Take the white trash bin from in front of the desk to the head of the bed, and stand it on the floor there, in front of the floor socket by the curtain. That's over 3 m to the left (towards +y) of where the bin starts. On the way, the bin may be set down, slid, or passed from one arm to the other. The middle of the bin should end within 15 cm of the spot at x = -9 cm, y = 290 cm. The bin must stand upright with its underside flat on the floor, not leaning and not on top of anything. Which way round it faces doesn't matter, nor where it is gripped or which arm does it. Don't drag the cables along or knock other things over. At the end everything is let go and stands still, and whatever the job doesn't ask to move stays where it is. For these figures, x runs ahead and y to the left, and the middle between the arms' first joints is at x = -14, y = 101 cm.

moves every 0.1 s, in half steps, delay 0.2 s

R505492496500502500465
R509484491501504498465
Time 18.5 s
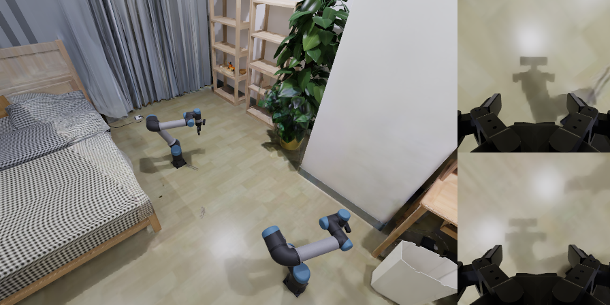C542 R688884440501600502498502400085 L412884760500600498499498400085

R523462482500508497465
R532446474499510494479
R549422459499516492494
R559410449498520489500
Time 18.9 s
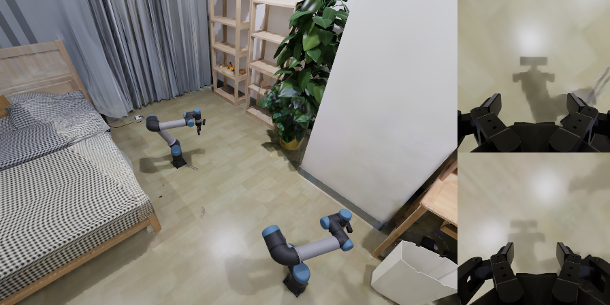C542 R691878438503600502494502400050 L412884760500600498499498400085

R575400438498524486500
R581400433497524483500
R589406426499524482500
R591412426497524480500
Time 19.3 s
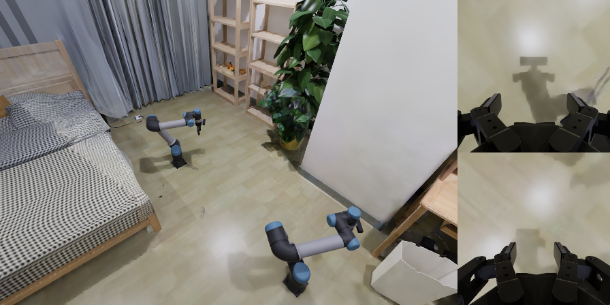C542 R706858427513599500480502402050 L412884760500600498499498400085

R598422420494522481500
R599426419493522480500
R605436413493520480500
R606442412494520478500
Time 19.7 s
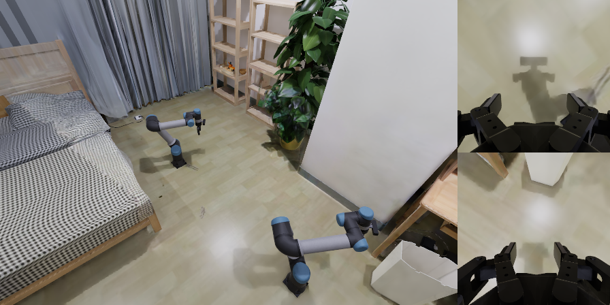C542 R723844413526596494467503406050 L412884760500600498499498400085

R610454410493518480500
R612458408493518480500
R616468406491516481500
R615474403491514481500
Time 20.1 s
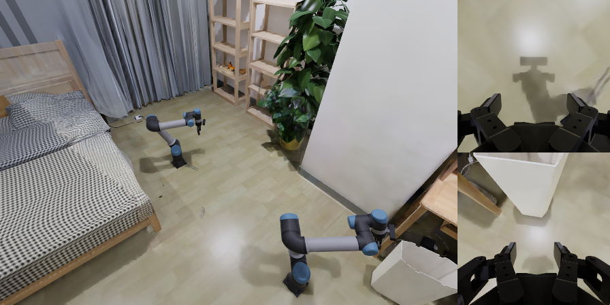C542 R740835399536592487458504409050 L412884760500600498499498400085

R615486403490512483500
R615492403492512484500
R613500406492512487500
R609504408494510488500
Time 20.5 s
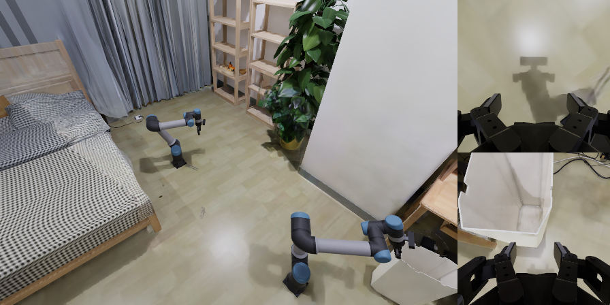C542 R764831380546586478450505413050 L412884760500600498499498400085

R591510423494508491500
R577512435495506494500
R551510458498504496500
R534508470
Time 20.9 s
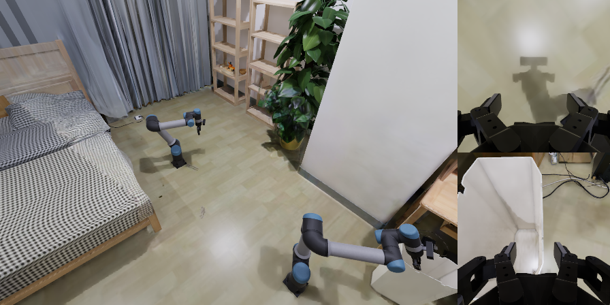C542 R778832368550582473447505415050 L412884760500600498499498400085

R513506485
R506504492
R501504496
R500504497
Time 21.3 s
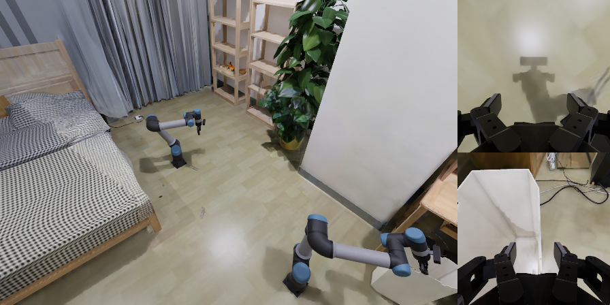C542 R782832365551582473446505416050 L412884760500600498499498400085

R500504497
R501504498
R501504498
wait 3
R505510496
R510516490
R523538479
R533554472
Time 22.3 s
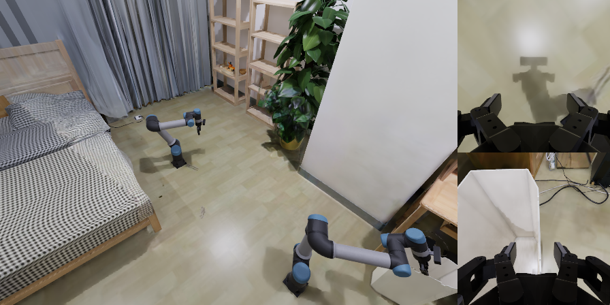C542 R784834364550582473446505416050 L412884760500600498499498400085

R540570469
R538572471
R528560478
R521548485
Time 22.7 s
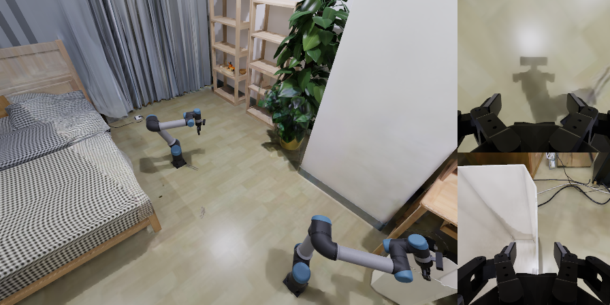C542 R790846359550582473446505416050 L412884760500600498499498400085

R511532491499502502500
R510528493
R505516496
R503508500
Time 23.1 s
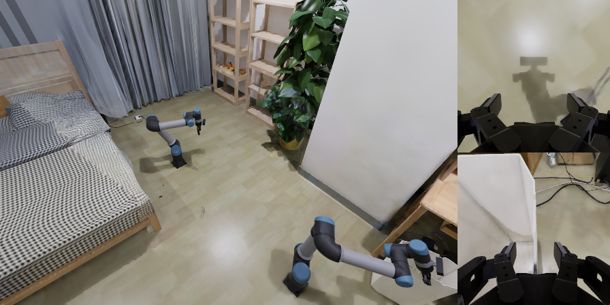C542 R792851357550582472445504416050 L412884760500600498499498400085

hold
hold
R502500501500500500460
R502500501500500500460
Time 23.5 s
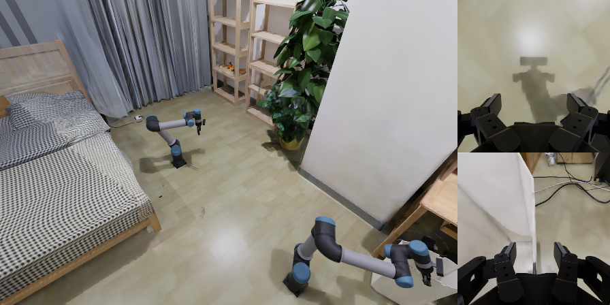C542 R792852357550582472445504416050 L412884760500600498499498400085

R502500501500500500460
R500500500500500500465
R502500501500500500479
R502500501500500500491
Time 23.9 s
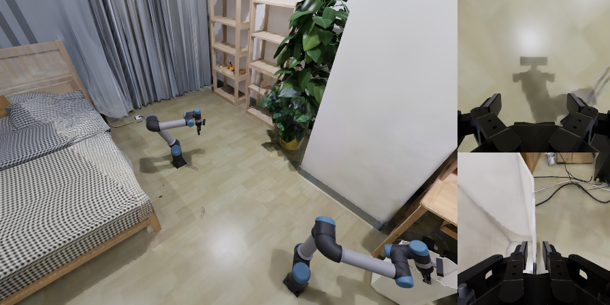C542 R793852357549582472445504416007 L412884760500600498499498400085

R500492500500500500495
R500486500500500500495
R500468500501500498495
R500450500
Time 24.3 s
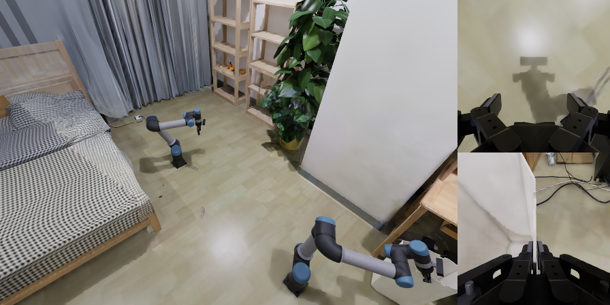C542 R792852357549582472445504416005 L412884760500600498499498400085

R500436500
R500432500
R500446500
R500460500
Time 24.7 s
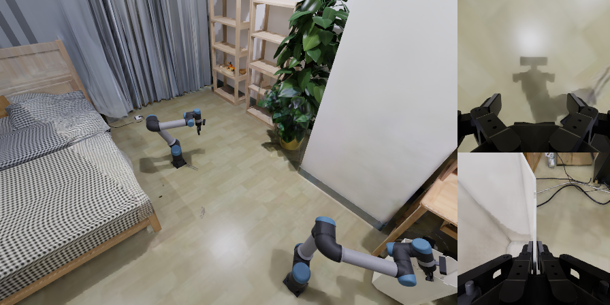C542 R792844357549583473446505416005 L412884760500600498499498400085

R500478500
R501484498
R501490498
R500488500
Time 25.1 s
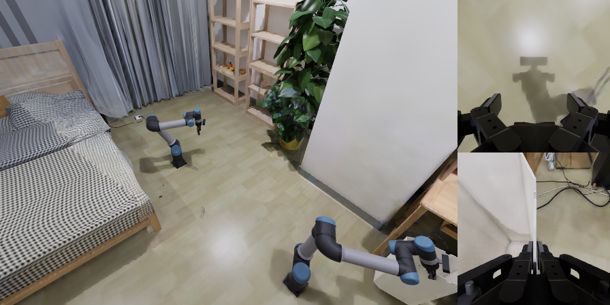C542 R792840357549583473446505416005 L412884760500600498499498400085

R500492500
R500494500
R500494500
R500496500
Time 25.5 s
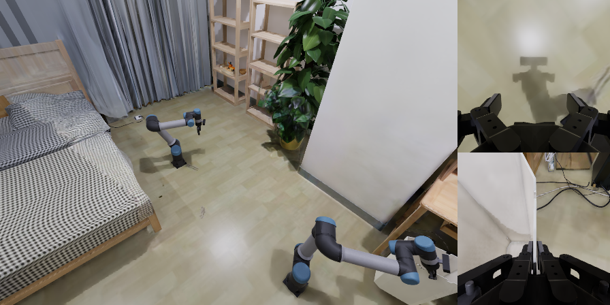C542 R793839357550582472446505416005 L412884760500600498499498400085

hold
hold
hold
R491498506 L501498498500500500465
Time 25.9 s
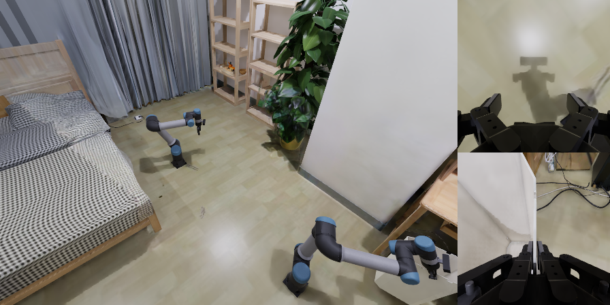C542 R793839357550582472446505416005 L412884760500600498499498400085

R483498510500498500495 L504494495500502500465
R464500523500494500495 L507486490501504498466
R448502534499490502495 L511480485500506497481
R422502552499486502495 L516472477500508497500
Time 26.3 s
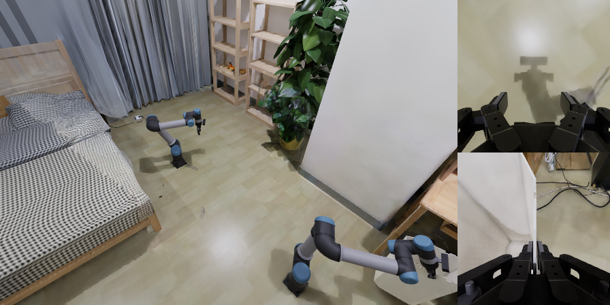C542 R790839358550582473446505416005 L412883760500600498498498400054

R408500564498484499495 L520466473500510497500
R390500583500478500495 L528458466501512496500
R383500593500474500495 L529452460500514493500
R380500603500468500495 L535446452499516492500
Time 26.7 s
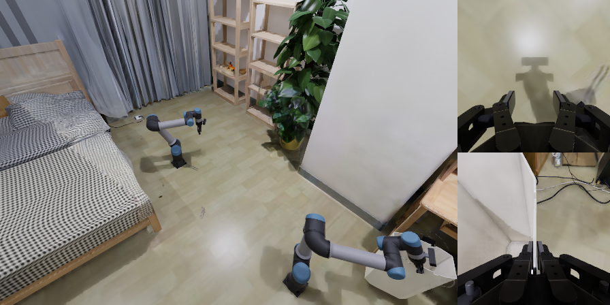C542 R772838370553582478456505410005 L416877754501600498491498400050

R383504606500466500495 L536442447499518492500
R388504614500460500495 L541440443497520490500
R391504616499458502495 L542440442497520490500
R396504622499454502495 L544442440497520490500
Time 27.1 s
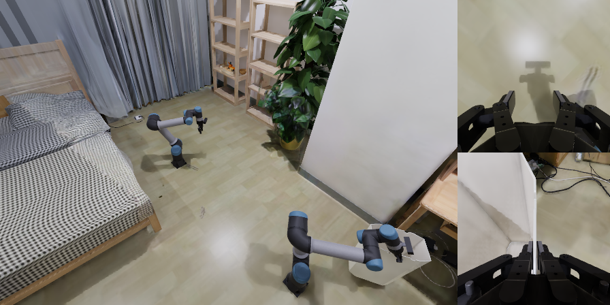C542 R754838387557582488473505404005 L421869747505600497482498402050

R402506624500452503495 L543444437497520490500
R409506632500448503495 L543448437497520490500
R414506635502446501495 L544448436495520489500
R420506640500446500495 L544450436495518489500
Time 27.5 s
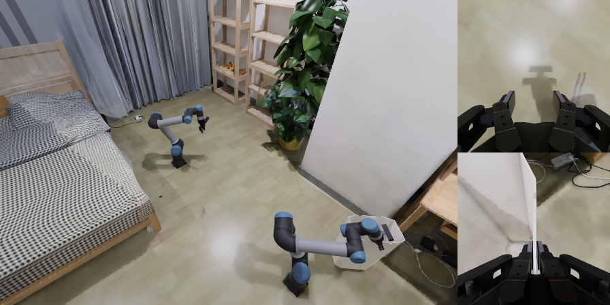C542 R734838412557582507507504400005 L429858735511599494468498405050

R425508641500446500495 L545450434494518488500
R430508644499446502495 L547454433494518488500
R431508645499444502495 L549454432494518488500
R430506644500446503495 L548456431494518488500
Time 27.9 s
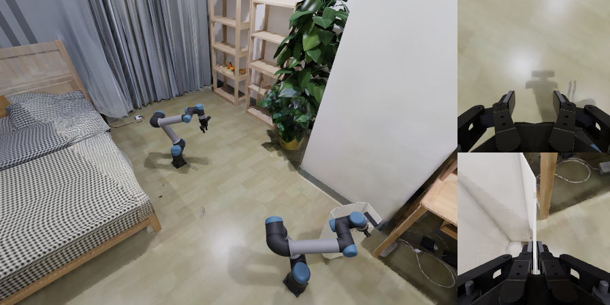C542 R722838433553581523535504406005 L436851725516598490459497409050

R426506642499446502495 L548458431494516488500
R422506638500448503495 L549460429494516488500
R417506638499448502495 L550460428494514488500
R411504633499452502495 L550462428492514487500
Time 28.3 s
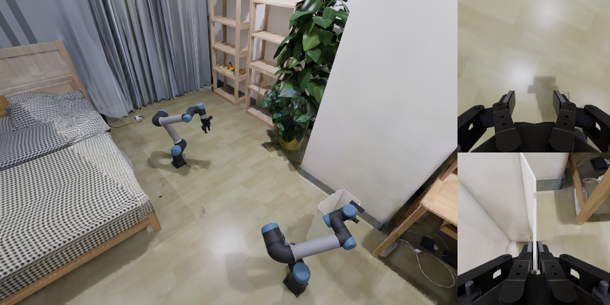C542 R709838459542582539564504423005 L445844713522596484450497414050

R407504630499452502495 L550464428491514489500
R404504625499452502495 L550466428491512489500
R400504623500452500495 L550466428491512489500
R394502621500454500495 L550468425491510489500
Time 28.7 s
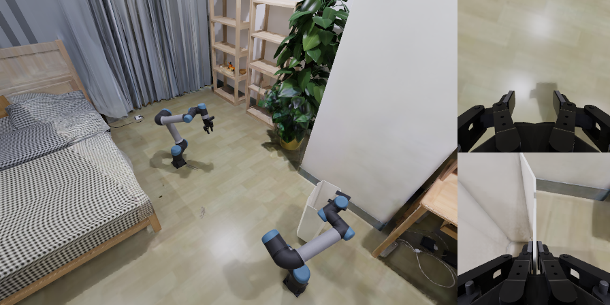C542 R693839481528582550583505445005 L453838700526594478443497418050

R391504616500456500495 L550470425491512489500
R386504612499458502495 L551472423491510489500
R384504608499458502495 L550474425491510489500
R379504605499458502495 L550476425490508490500
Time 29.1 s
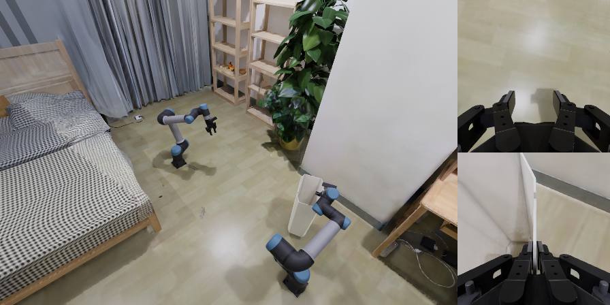C542 R673839502514582555595504470005 L462833688531591471437497422050

R377504601500460500495 L550476425490508490500
R372504597500462500495 L551478423490508490500
R372504595500462500495 L552478422490508490500
R368506589499462502495 L551480423490506490500
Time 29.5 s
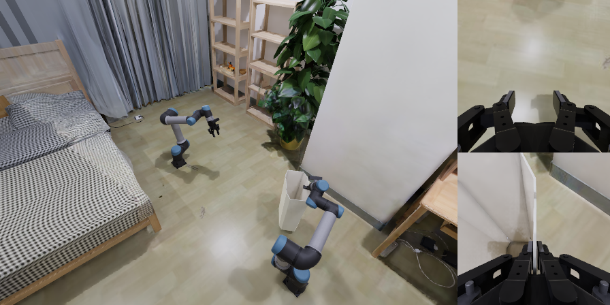C542 R649839522498582557600504497005 L472829673535586464433496426050

R366506585500464500495 L551482423490506490500
R363506583500466500495 L549484422490504490500
R364506581498468499495 L551486420490506490500
R362508580497468500495 L549486422490504490500
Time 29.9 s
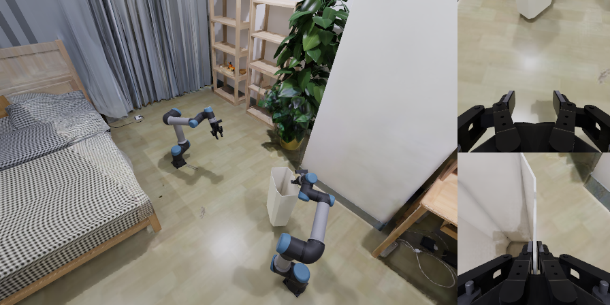C542 R628839535487582556599504516005 L480827662538582458431496428050

R361508579497470500495 L551486423490504490500
R360510576499470502495 L551488423491504491500
R360510576500472500495 L552490422491504491500
R360514574500474500495 L552492422491504491500
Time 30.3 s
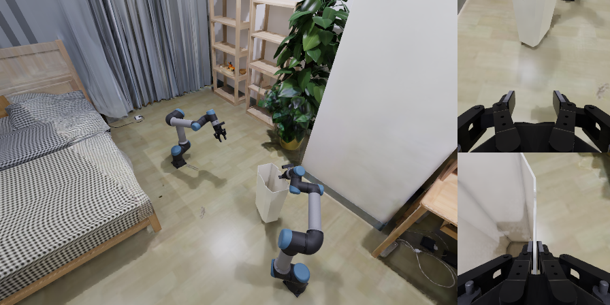C542 R601839551476582552593505536005 L490825647542577452429496430050

R357514574498474499495 L551492420490502493500
R357516571497476500496 L552494422490504493500
R358518572497476500496 L551494420492504494500
R358524570500478500495 L552496422493504492500
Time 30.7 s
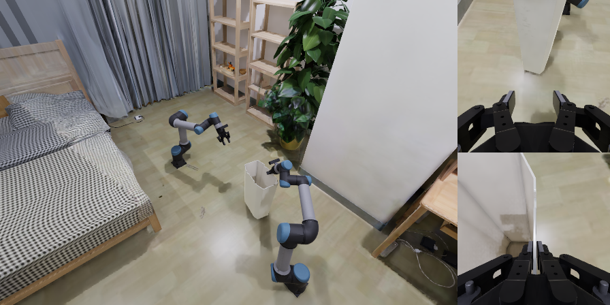C542 R576840564468582548587505550005 L499824633545573448427495432050

R359526568500478500495 L551496420493502492500
R370534559498482499496 L549500422492502494500
R385536552497484500496 L548500424492502494500
R412540540497488500495 L545502429494502495500
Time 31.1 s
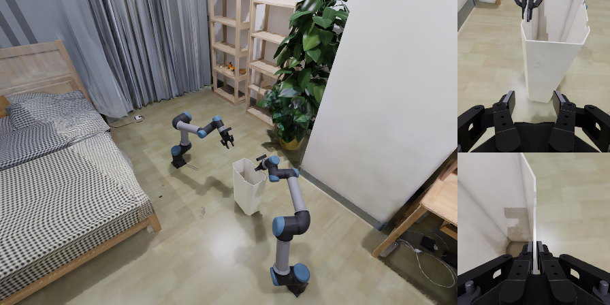C542 R553844575463582544580504560005 L508824620547568444426495433050

R430538531497490500495 L541502433496502495500
R454534519498494499495 L536502444497502498500
R466528512 L532500449497502498500
R478526506 L524500460
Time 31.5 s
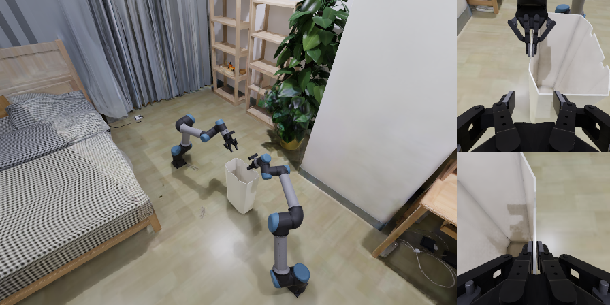C542 R542848581460582542577505564005 L516825610548566442425495434050

R481526506498498499496 L518500466497502498500
R486526505 L512500477
R489528505 L510500480
R493522502 L505498486
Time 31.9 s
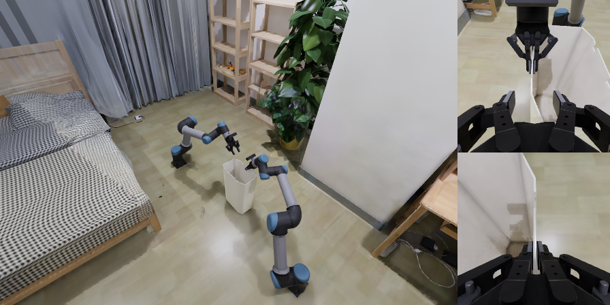C542 R539851582460582541576504564005 L519825605548565441425495434050

R493520500 L501500491
R494520498 L501500496
R494520498 L501500496
R496520499 L501498496
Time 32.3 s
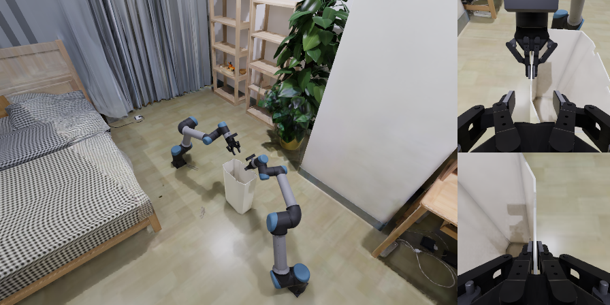C542 R539851582460581542576504565005 L519825604548565440425495434050

R496520499 L500498497
R496522499
R496522499
R497518498
R497520498
R497520498
R497520500
R497520500
R497514500496498499540
R496508499496498499540 L501500498
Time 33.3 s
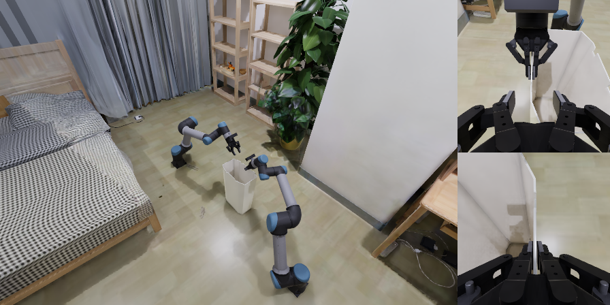C542 R539851582460581542576504565005 L519825604548565440425495435050

R500500497496498499540 L506504492
R505492494497500500540 L512510484
R516470482498500499540 L528522468
R526446472498500499540 L540532455500502500500
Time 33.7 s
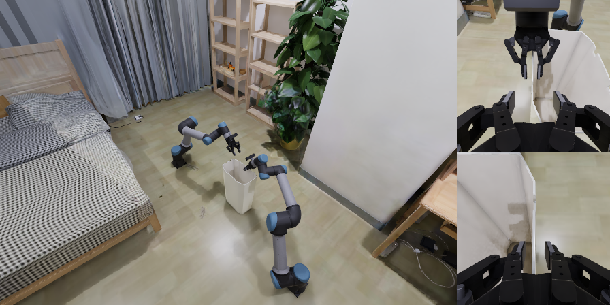C542 R539849581460582541576505565044 L521826602548564440424495435050

R543418452498498499536 L552542442
R556404440498498499524 L555546438
R568400423500498500513 L556552437
R573404420 L554554440501502498500
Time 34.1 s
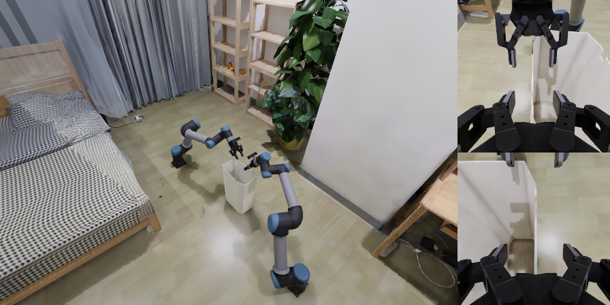C542 R545837574460582540575505566084 L528832593547564440424495435050

R566424427 L550556445
R558440438 L547556450
R539466457500502500500 L534548463
R528478468 L524538473500502500500
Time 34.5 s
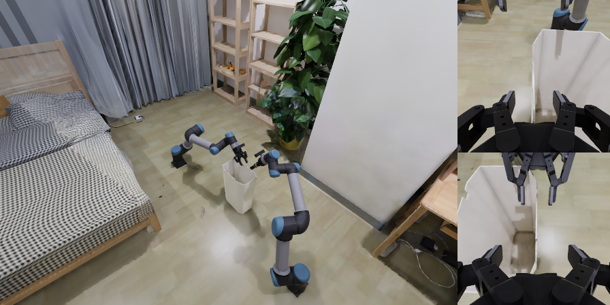C542 R557821560459582540575505566085 L538843582547564439423496436050

R513494485 L513528485
R509500494 L512524487
R503504500 L506514495
R503502500 L504508498
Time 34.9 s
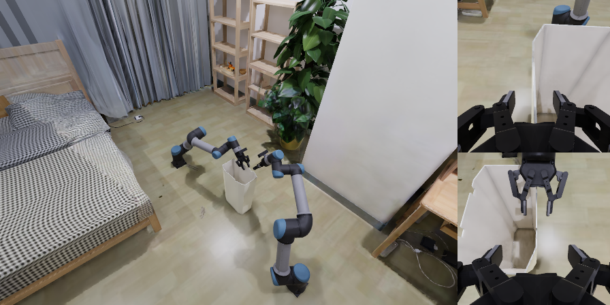C542 R559819557460582541576505565085 L540847579546564439422496437050

R503504500
R503504500
hold
L502500501500500500460
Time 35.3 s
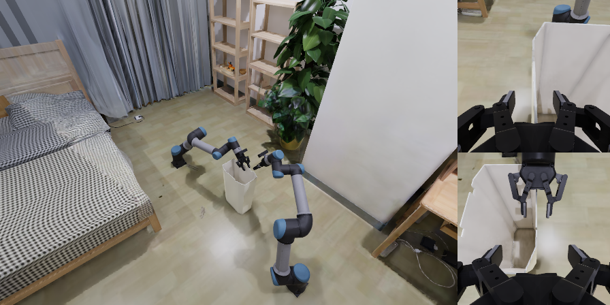C542 R559819557460582541576505565085 L541848579546564439422496437050

L502500501500500500460
L502500501500500500460
L502502501500500500466
L502502501500500500481
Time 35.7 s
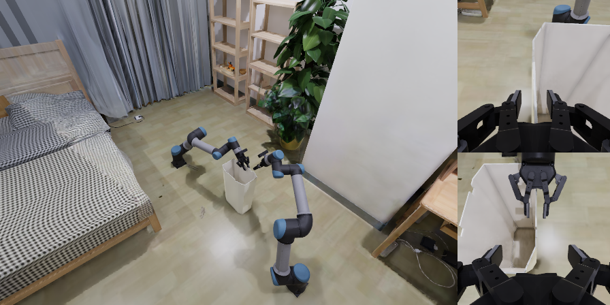C542 R559819557460582541576505565085 L541848578546564439422496437020

L502502501500500500491
L502494501
L500488503
L500468503
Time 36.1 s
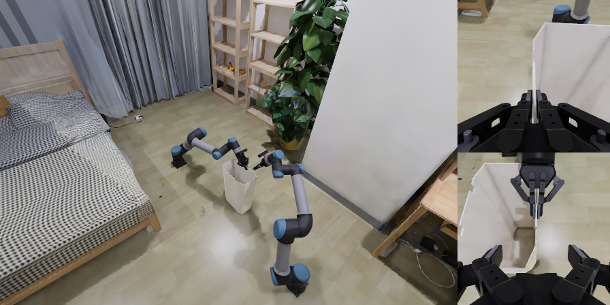C542 R560819557460582541576505565085 L541848578546564439422496437005

L499450502
L500434500
L499434502
L502446501
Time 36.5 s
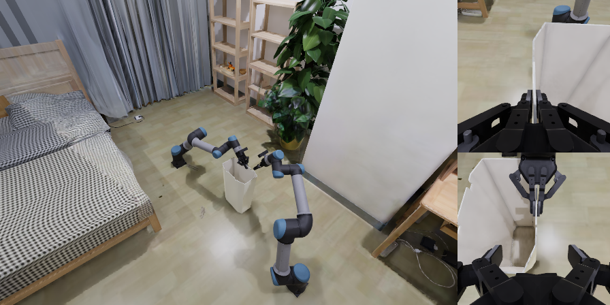C542 R560819557460582541576505565085 L541843579546565439422496437005

L499460502
L500476500
L499482502
L499484502
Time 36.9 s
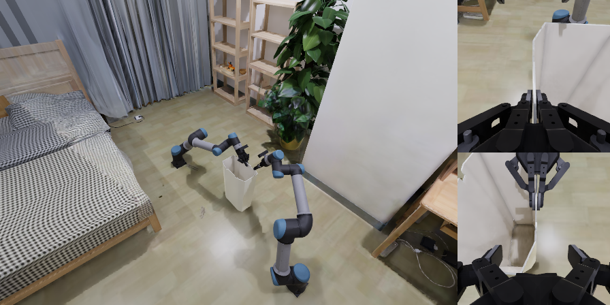C542 R560819557460582541576505565085 L541837579546565439422496437005

L499486502
L499486502
L499488502
L499492502
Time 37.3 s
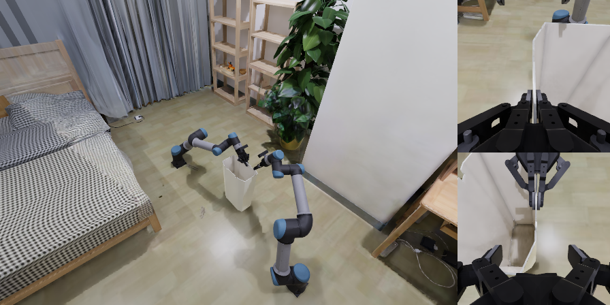C542 R560819557460582541576505565085 L541836578546565439422496437005

L499492502
L499492502
L499494502
L499496502
hold
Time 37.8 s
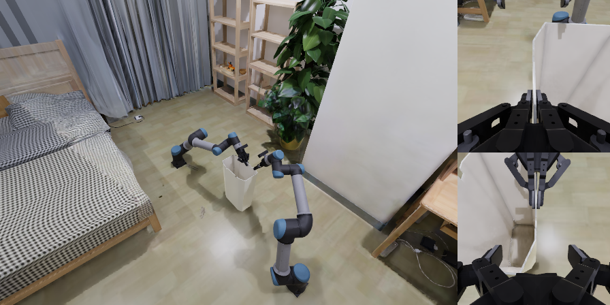C542 R560819557460582541576505565085 L541836579546564439422496437005

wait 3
L495500514500498500496
L491500526
L485500544500496500496
L484498553500494500496
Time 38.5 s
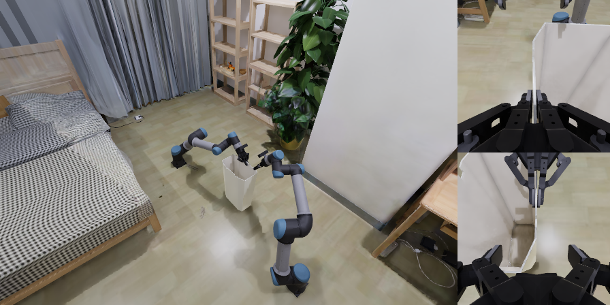C542 R560819557460582541576505565085 L540835581547564439423496436005

L475500578500492500496
L469498601500490500496
L460500627500488500496
L454498637500484500496
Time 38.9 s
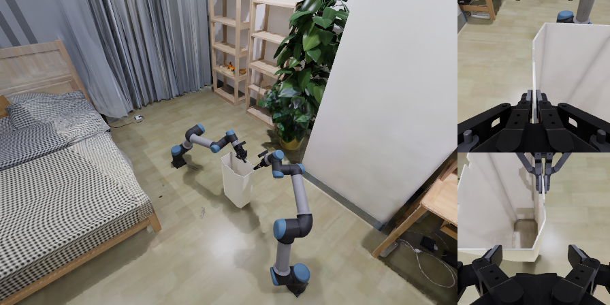C542 R560819557460582541576505565085 L536835593549564441426495433004

L451500642500484500496
L450500644500482500496
L450500644500482500496
L448500646500482500496
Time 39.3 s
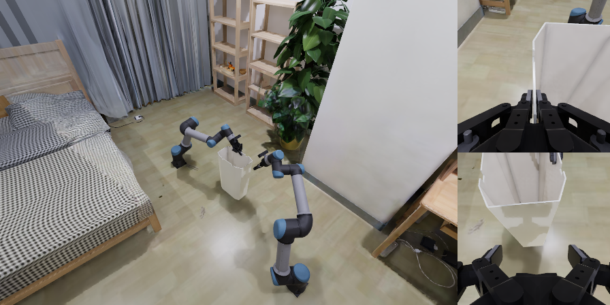C542 R560819557460582541576505565085 L526835621555564447434495425004

L447500644500482500496
L447502644500480500496
L445502643500478500496
L445504643501478498496
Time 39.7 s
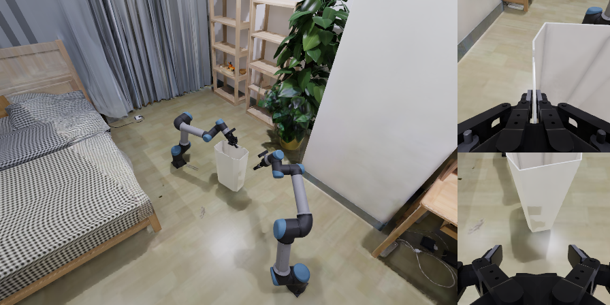C542 R560819557460582541576505565085 L518835644560564452441495419004

L444504642501478498496
L442504641500476500496
L440502640500474500496
L440504640500474500496
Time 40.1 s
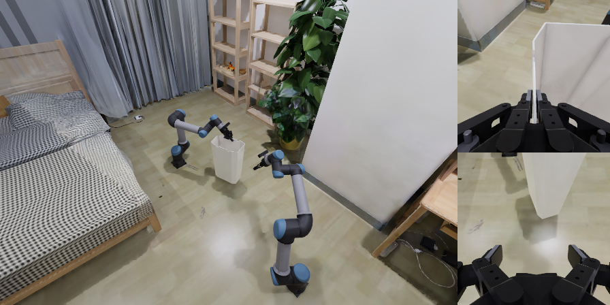C542 R560819557460582541576505565085 L506835673567564463455495411004

L438504640502474501496
L436504639500472503496
L434504638500470503496
L433508637500470500496
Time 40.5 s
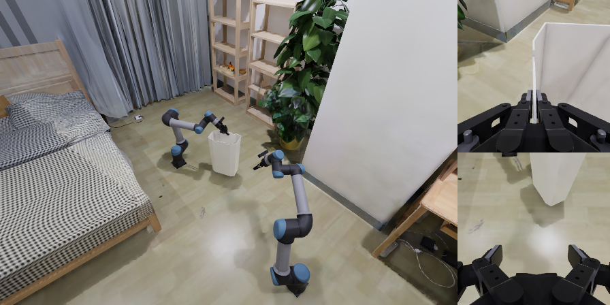C542 R560819557460582541576505565085 L496834695572564473468495405004

L430506637500468500496
L427506635502468501496
L425506636500466503496
L424508635502466501496
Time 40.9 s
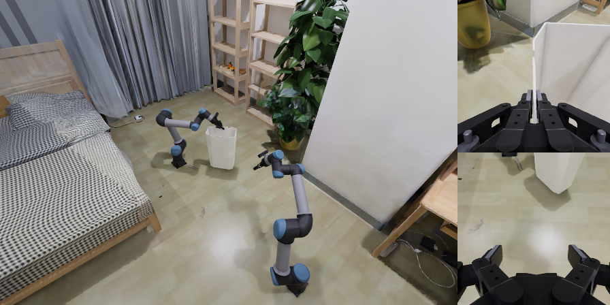C542 R560819557460582541576505565085 L481834723576564489490495401004

L421508633500462500496
L419506629502462501496
L416506629499460502496
L414506628500462503496
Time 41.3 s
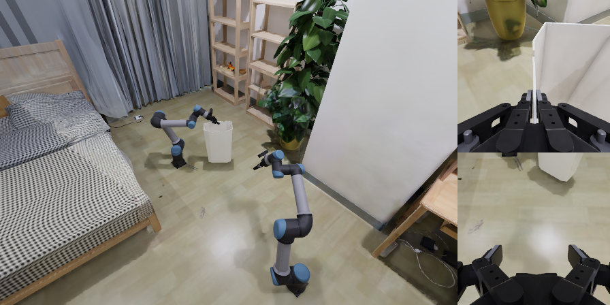C542 R560819557460582541576505565085 L466834746577564507513495401004

L410508627499458502496
L408508626500458503496
L403508623499456502496
L403506620500458503496
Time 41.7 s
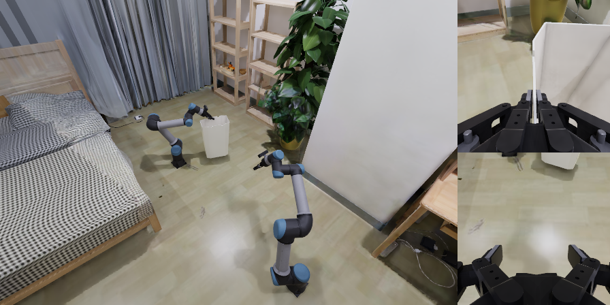C542 R560819557460582541576505565085 L452834766573564523535495406004

L398506616500456503496
L396508615500456503496
L388508609499454502496
L385508604499456502496
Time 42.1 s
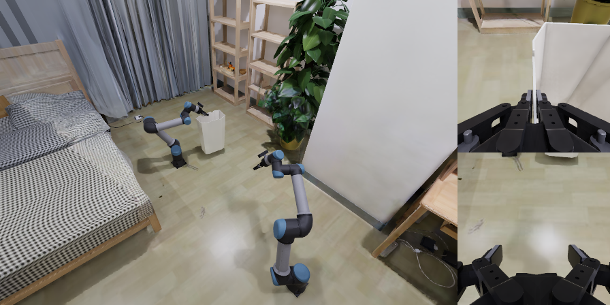C542 R560819557460582541576505565085 L431834789563564544561495421004

L379506598499454502496
L377508594500454503496
L372506587499454502496
L369508585499454502496
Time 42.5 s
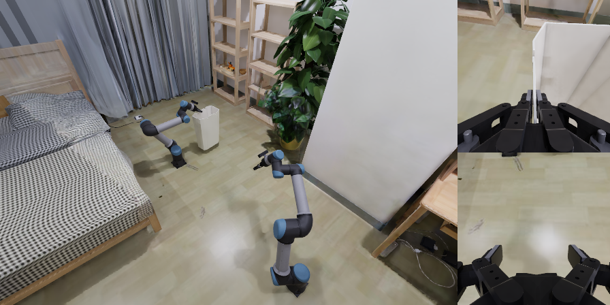C542 R560819557460582541576505565085 L412834805550564558579495439004

L365506580499454502496
L365506577500454503496
L363504573500454503496
L362506570499454502496
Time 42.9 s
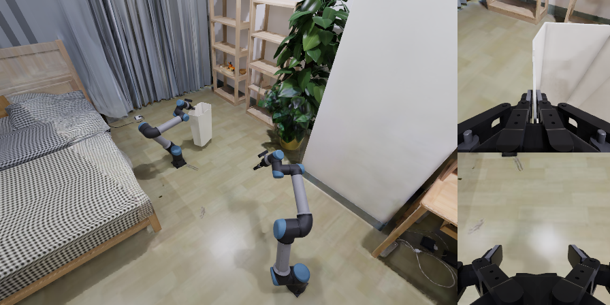C542 R560819557460582541576505565085 L384835820529564571594495466004

L360504566500456500496
L358504565500456500496
L357502564500456500496
L358502562499456502496
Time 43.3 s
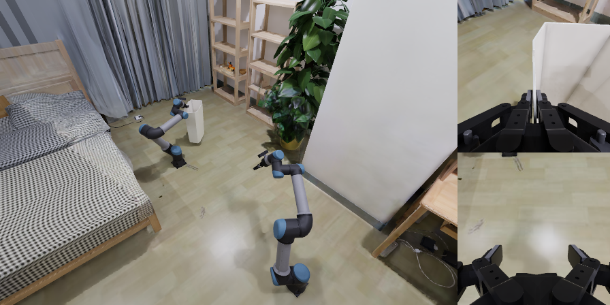C542 R560819557460582541576505565085 L362835830511564576599495490004

L355502560499458502496
L356504558499460502496
L354504557500460500496
L354504557500462500496
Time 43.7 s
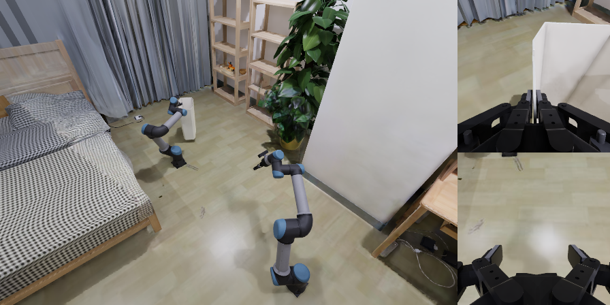C542 R560819557460582541576505565085 L336835840490564576599495516004

L353504556499462502496
L351504555499464502496
L365506550499468502496
L375506545500472500496
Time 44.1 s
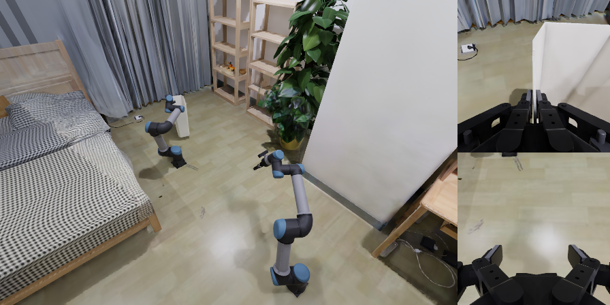C542 R560819557460582541576505565085 L306835850471564571591495541004

L401506537500478500496
L416504533500482500496
L446504523499488502496
L461504519499492502496
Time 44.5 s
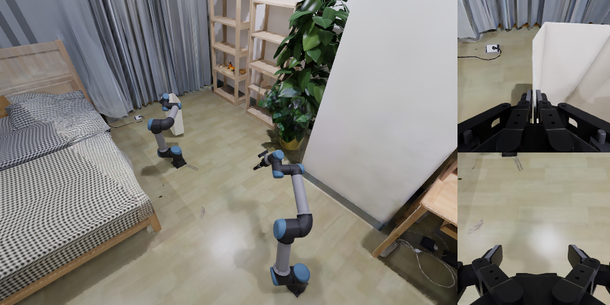C542 R560819557460582541576505565085 L290835855463564567585495552004

L485506511
L491506509
L499506504
L499506504
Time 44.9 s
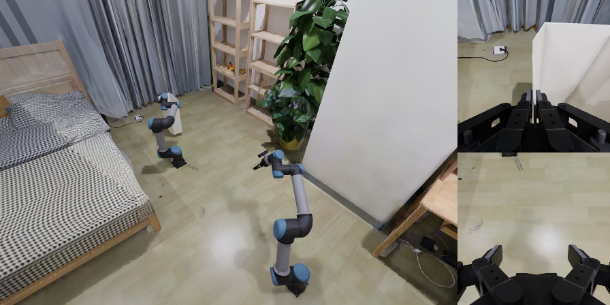C542 R560819557460582541576505565085 L286835857460564566583495555004

L501506506
L499504504
hold
hold
hold
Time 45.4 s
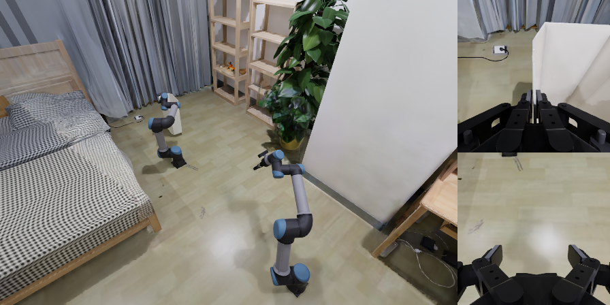C542 R560819557460582541576505565085 L285836858460564565583496555004

hold
L492500504
L485500507500498500496
L461500513500494500496
L443500520500490500496
L410500531500484500496
L396500538498482499496
L379502543498478499496
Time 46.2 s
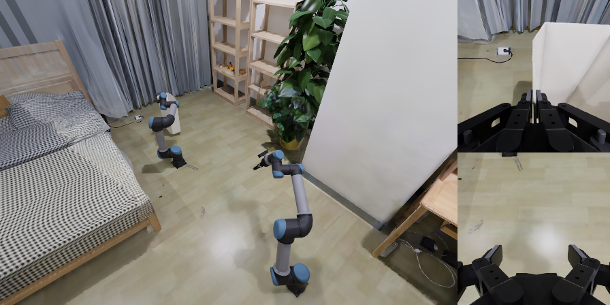C542 R560819557460582541576505565085 L276836861457564563580496559004

L374504544498480499496
L370506546500478500496
L369506548500480500496
L370508549500480500496
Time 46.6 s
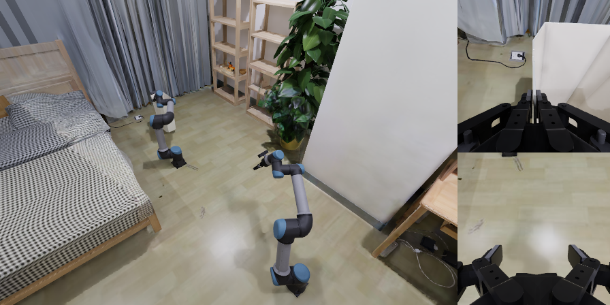C542 R560819557460582541576505565085 L254836870449565557572496569004

L369508551500480500496
L370512549498480499496
L370514549498482499496
L370518549498484499496
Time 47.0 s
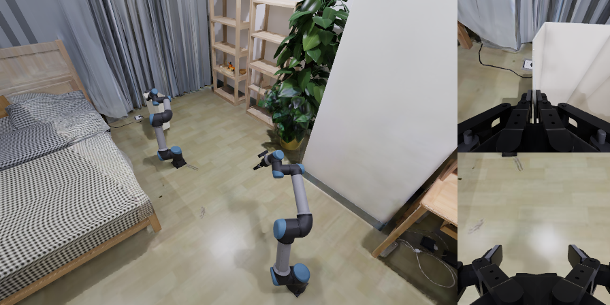C542 R560819557460582541576505565085 L232837879442564551563495577004

L370522549500484500496
L383530546500486500496
L395534539500488500496
L419536530498490499496
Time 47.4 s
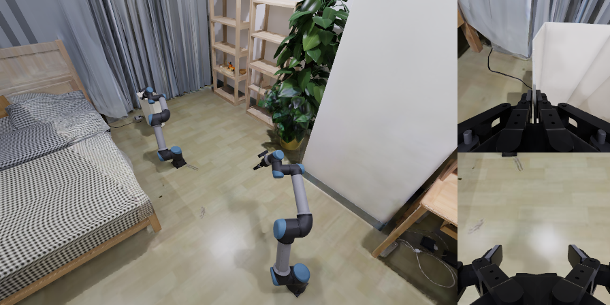C542 R560819557460582541576505565085 L209840888438564545555495583004

L436534523498492499496
L461530513
L472524507
L482520501
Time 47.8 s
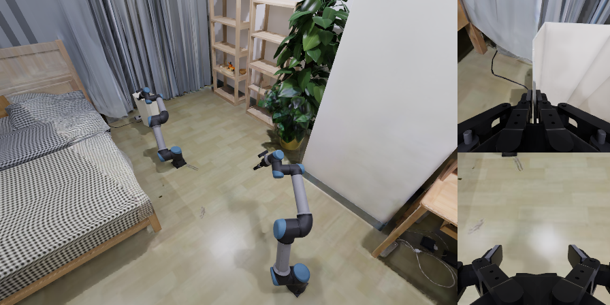C542 R560819557460582541576505565085 L197845894436564542551495586004

L484520501
L489520502
L492524501
L496522499
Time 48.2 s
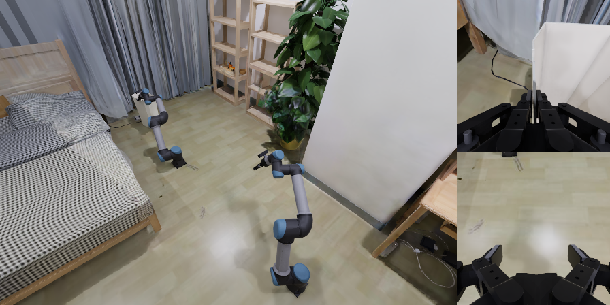C542 R560819557460582541576505565085 L195847894436564542551495586004

L496522499
L497522498
L497522498
L497522498
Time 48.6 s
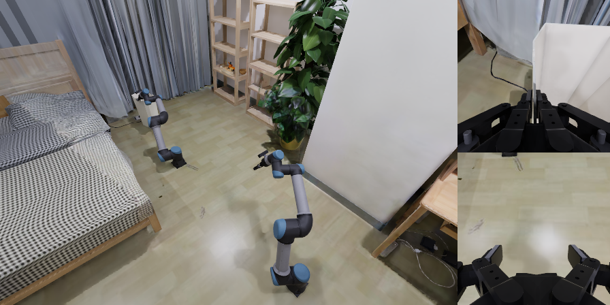C542 R560819557460582541576505565085 L195847894435563543551495586005

L497522498
L497522498
L498522499
L498522499
L497522500496498499540
L496522499496498499540
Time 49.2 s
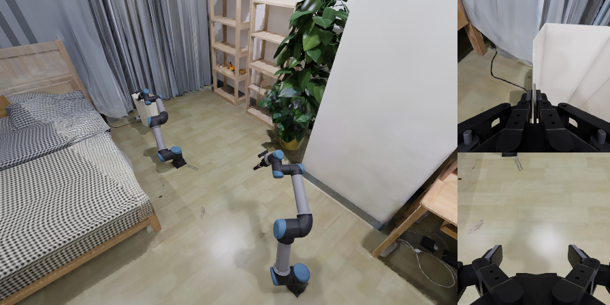C542 R560819557460582541576505565085 L195847894435563543551495586005

L502512497497498498540
L508500496495500496540
L521468488497500498540
L531442481497500500540
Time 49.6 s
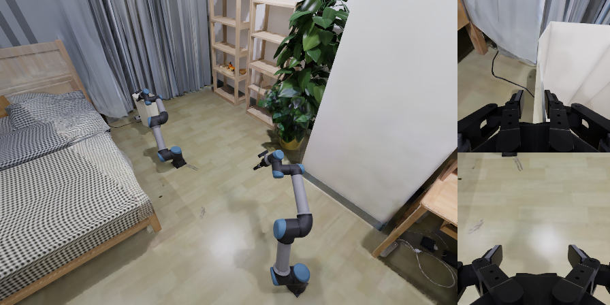C542 R560819557460582541576505565085 L195848894435564541550495586040

L556418467500500500533
L572402459500498500521
L589398449500498500509
L594402445
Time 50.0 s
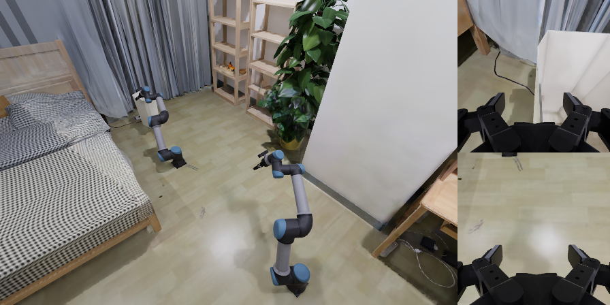C542 R560819557460582541576505565085 L205833888435564541550495586085

L587422449
L576434457
L551460470
L538472478500502500500
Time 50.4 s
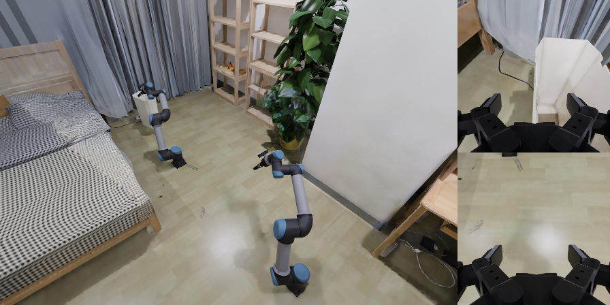C542 R560819557460582541576505565085 L217821881435564541550495587085

L517488490
L511494495
hold
hold
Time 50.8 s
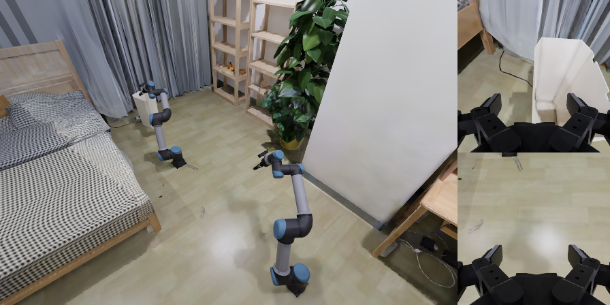C542 R560819557460582541576505565085 L222818878436564541550495586085

hold
hold
hold
hold
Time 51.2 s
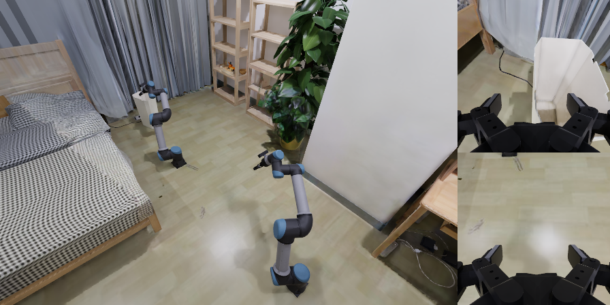C542 R560819557460582541576505565085 L222818878436564541550495586085

hold
hold
hold
hold
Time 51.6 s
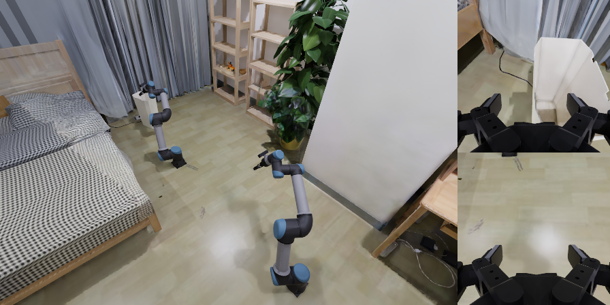C542 R560819557460582541576505565085 L222818878436564541551495586085

hold
hold
hold
hold
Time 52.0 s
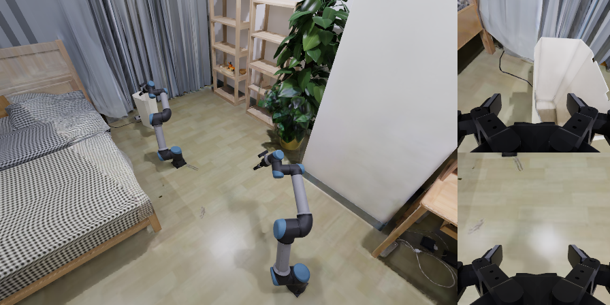C542 R560819557460582541576505565085 L222817878436564541550495586085

done
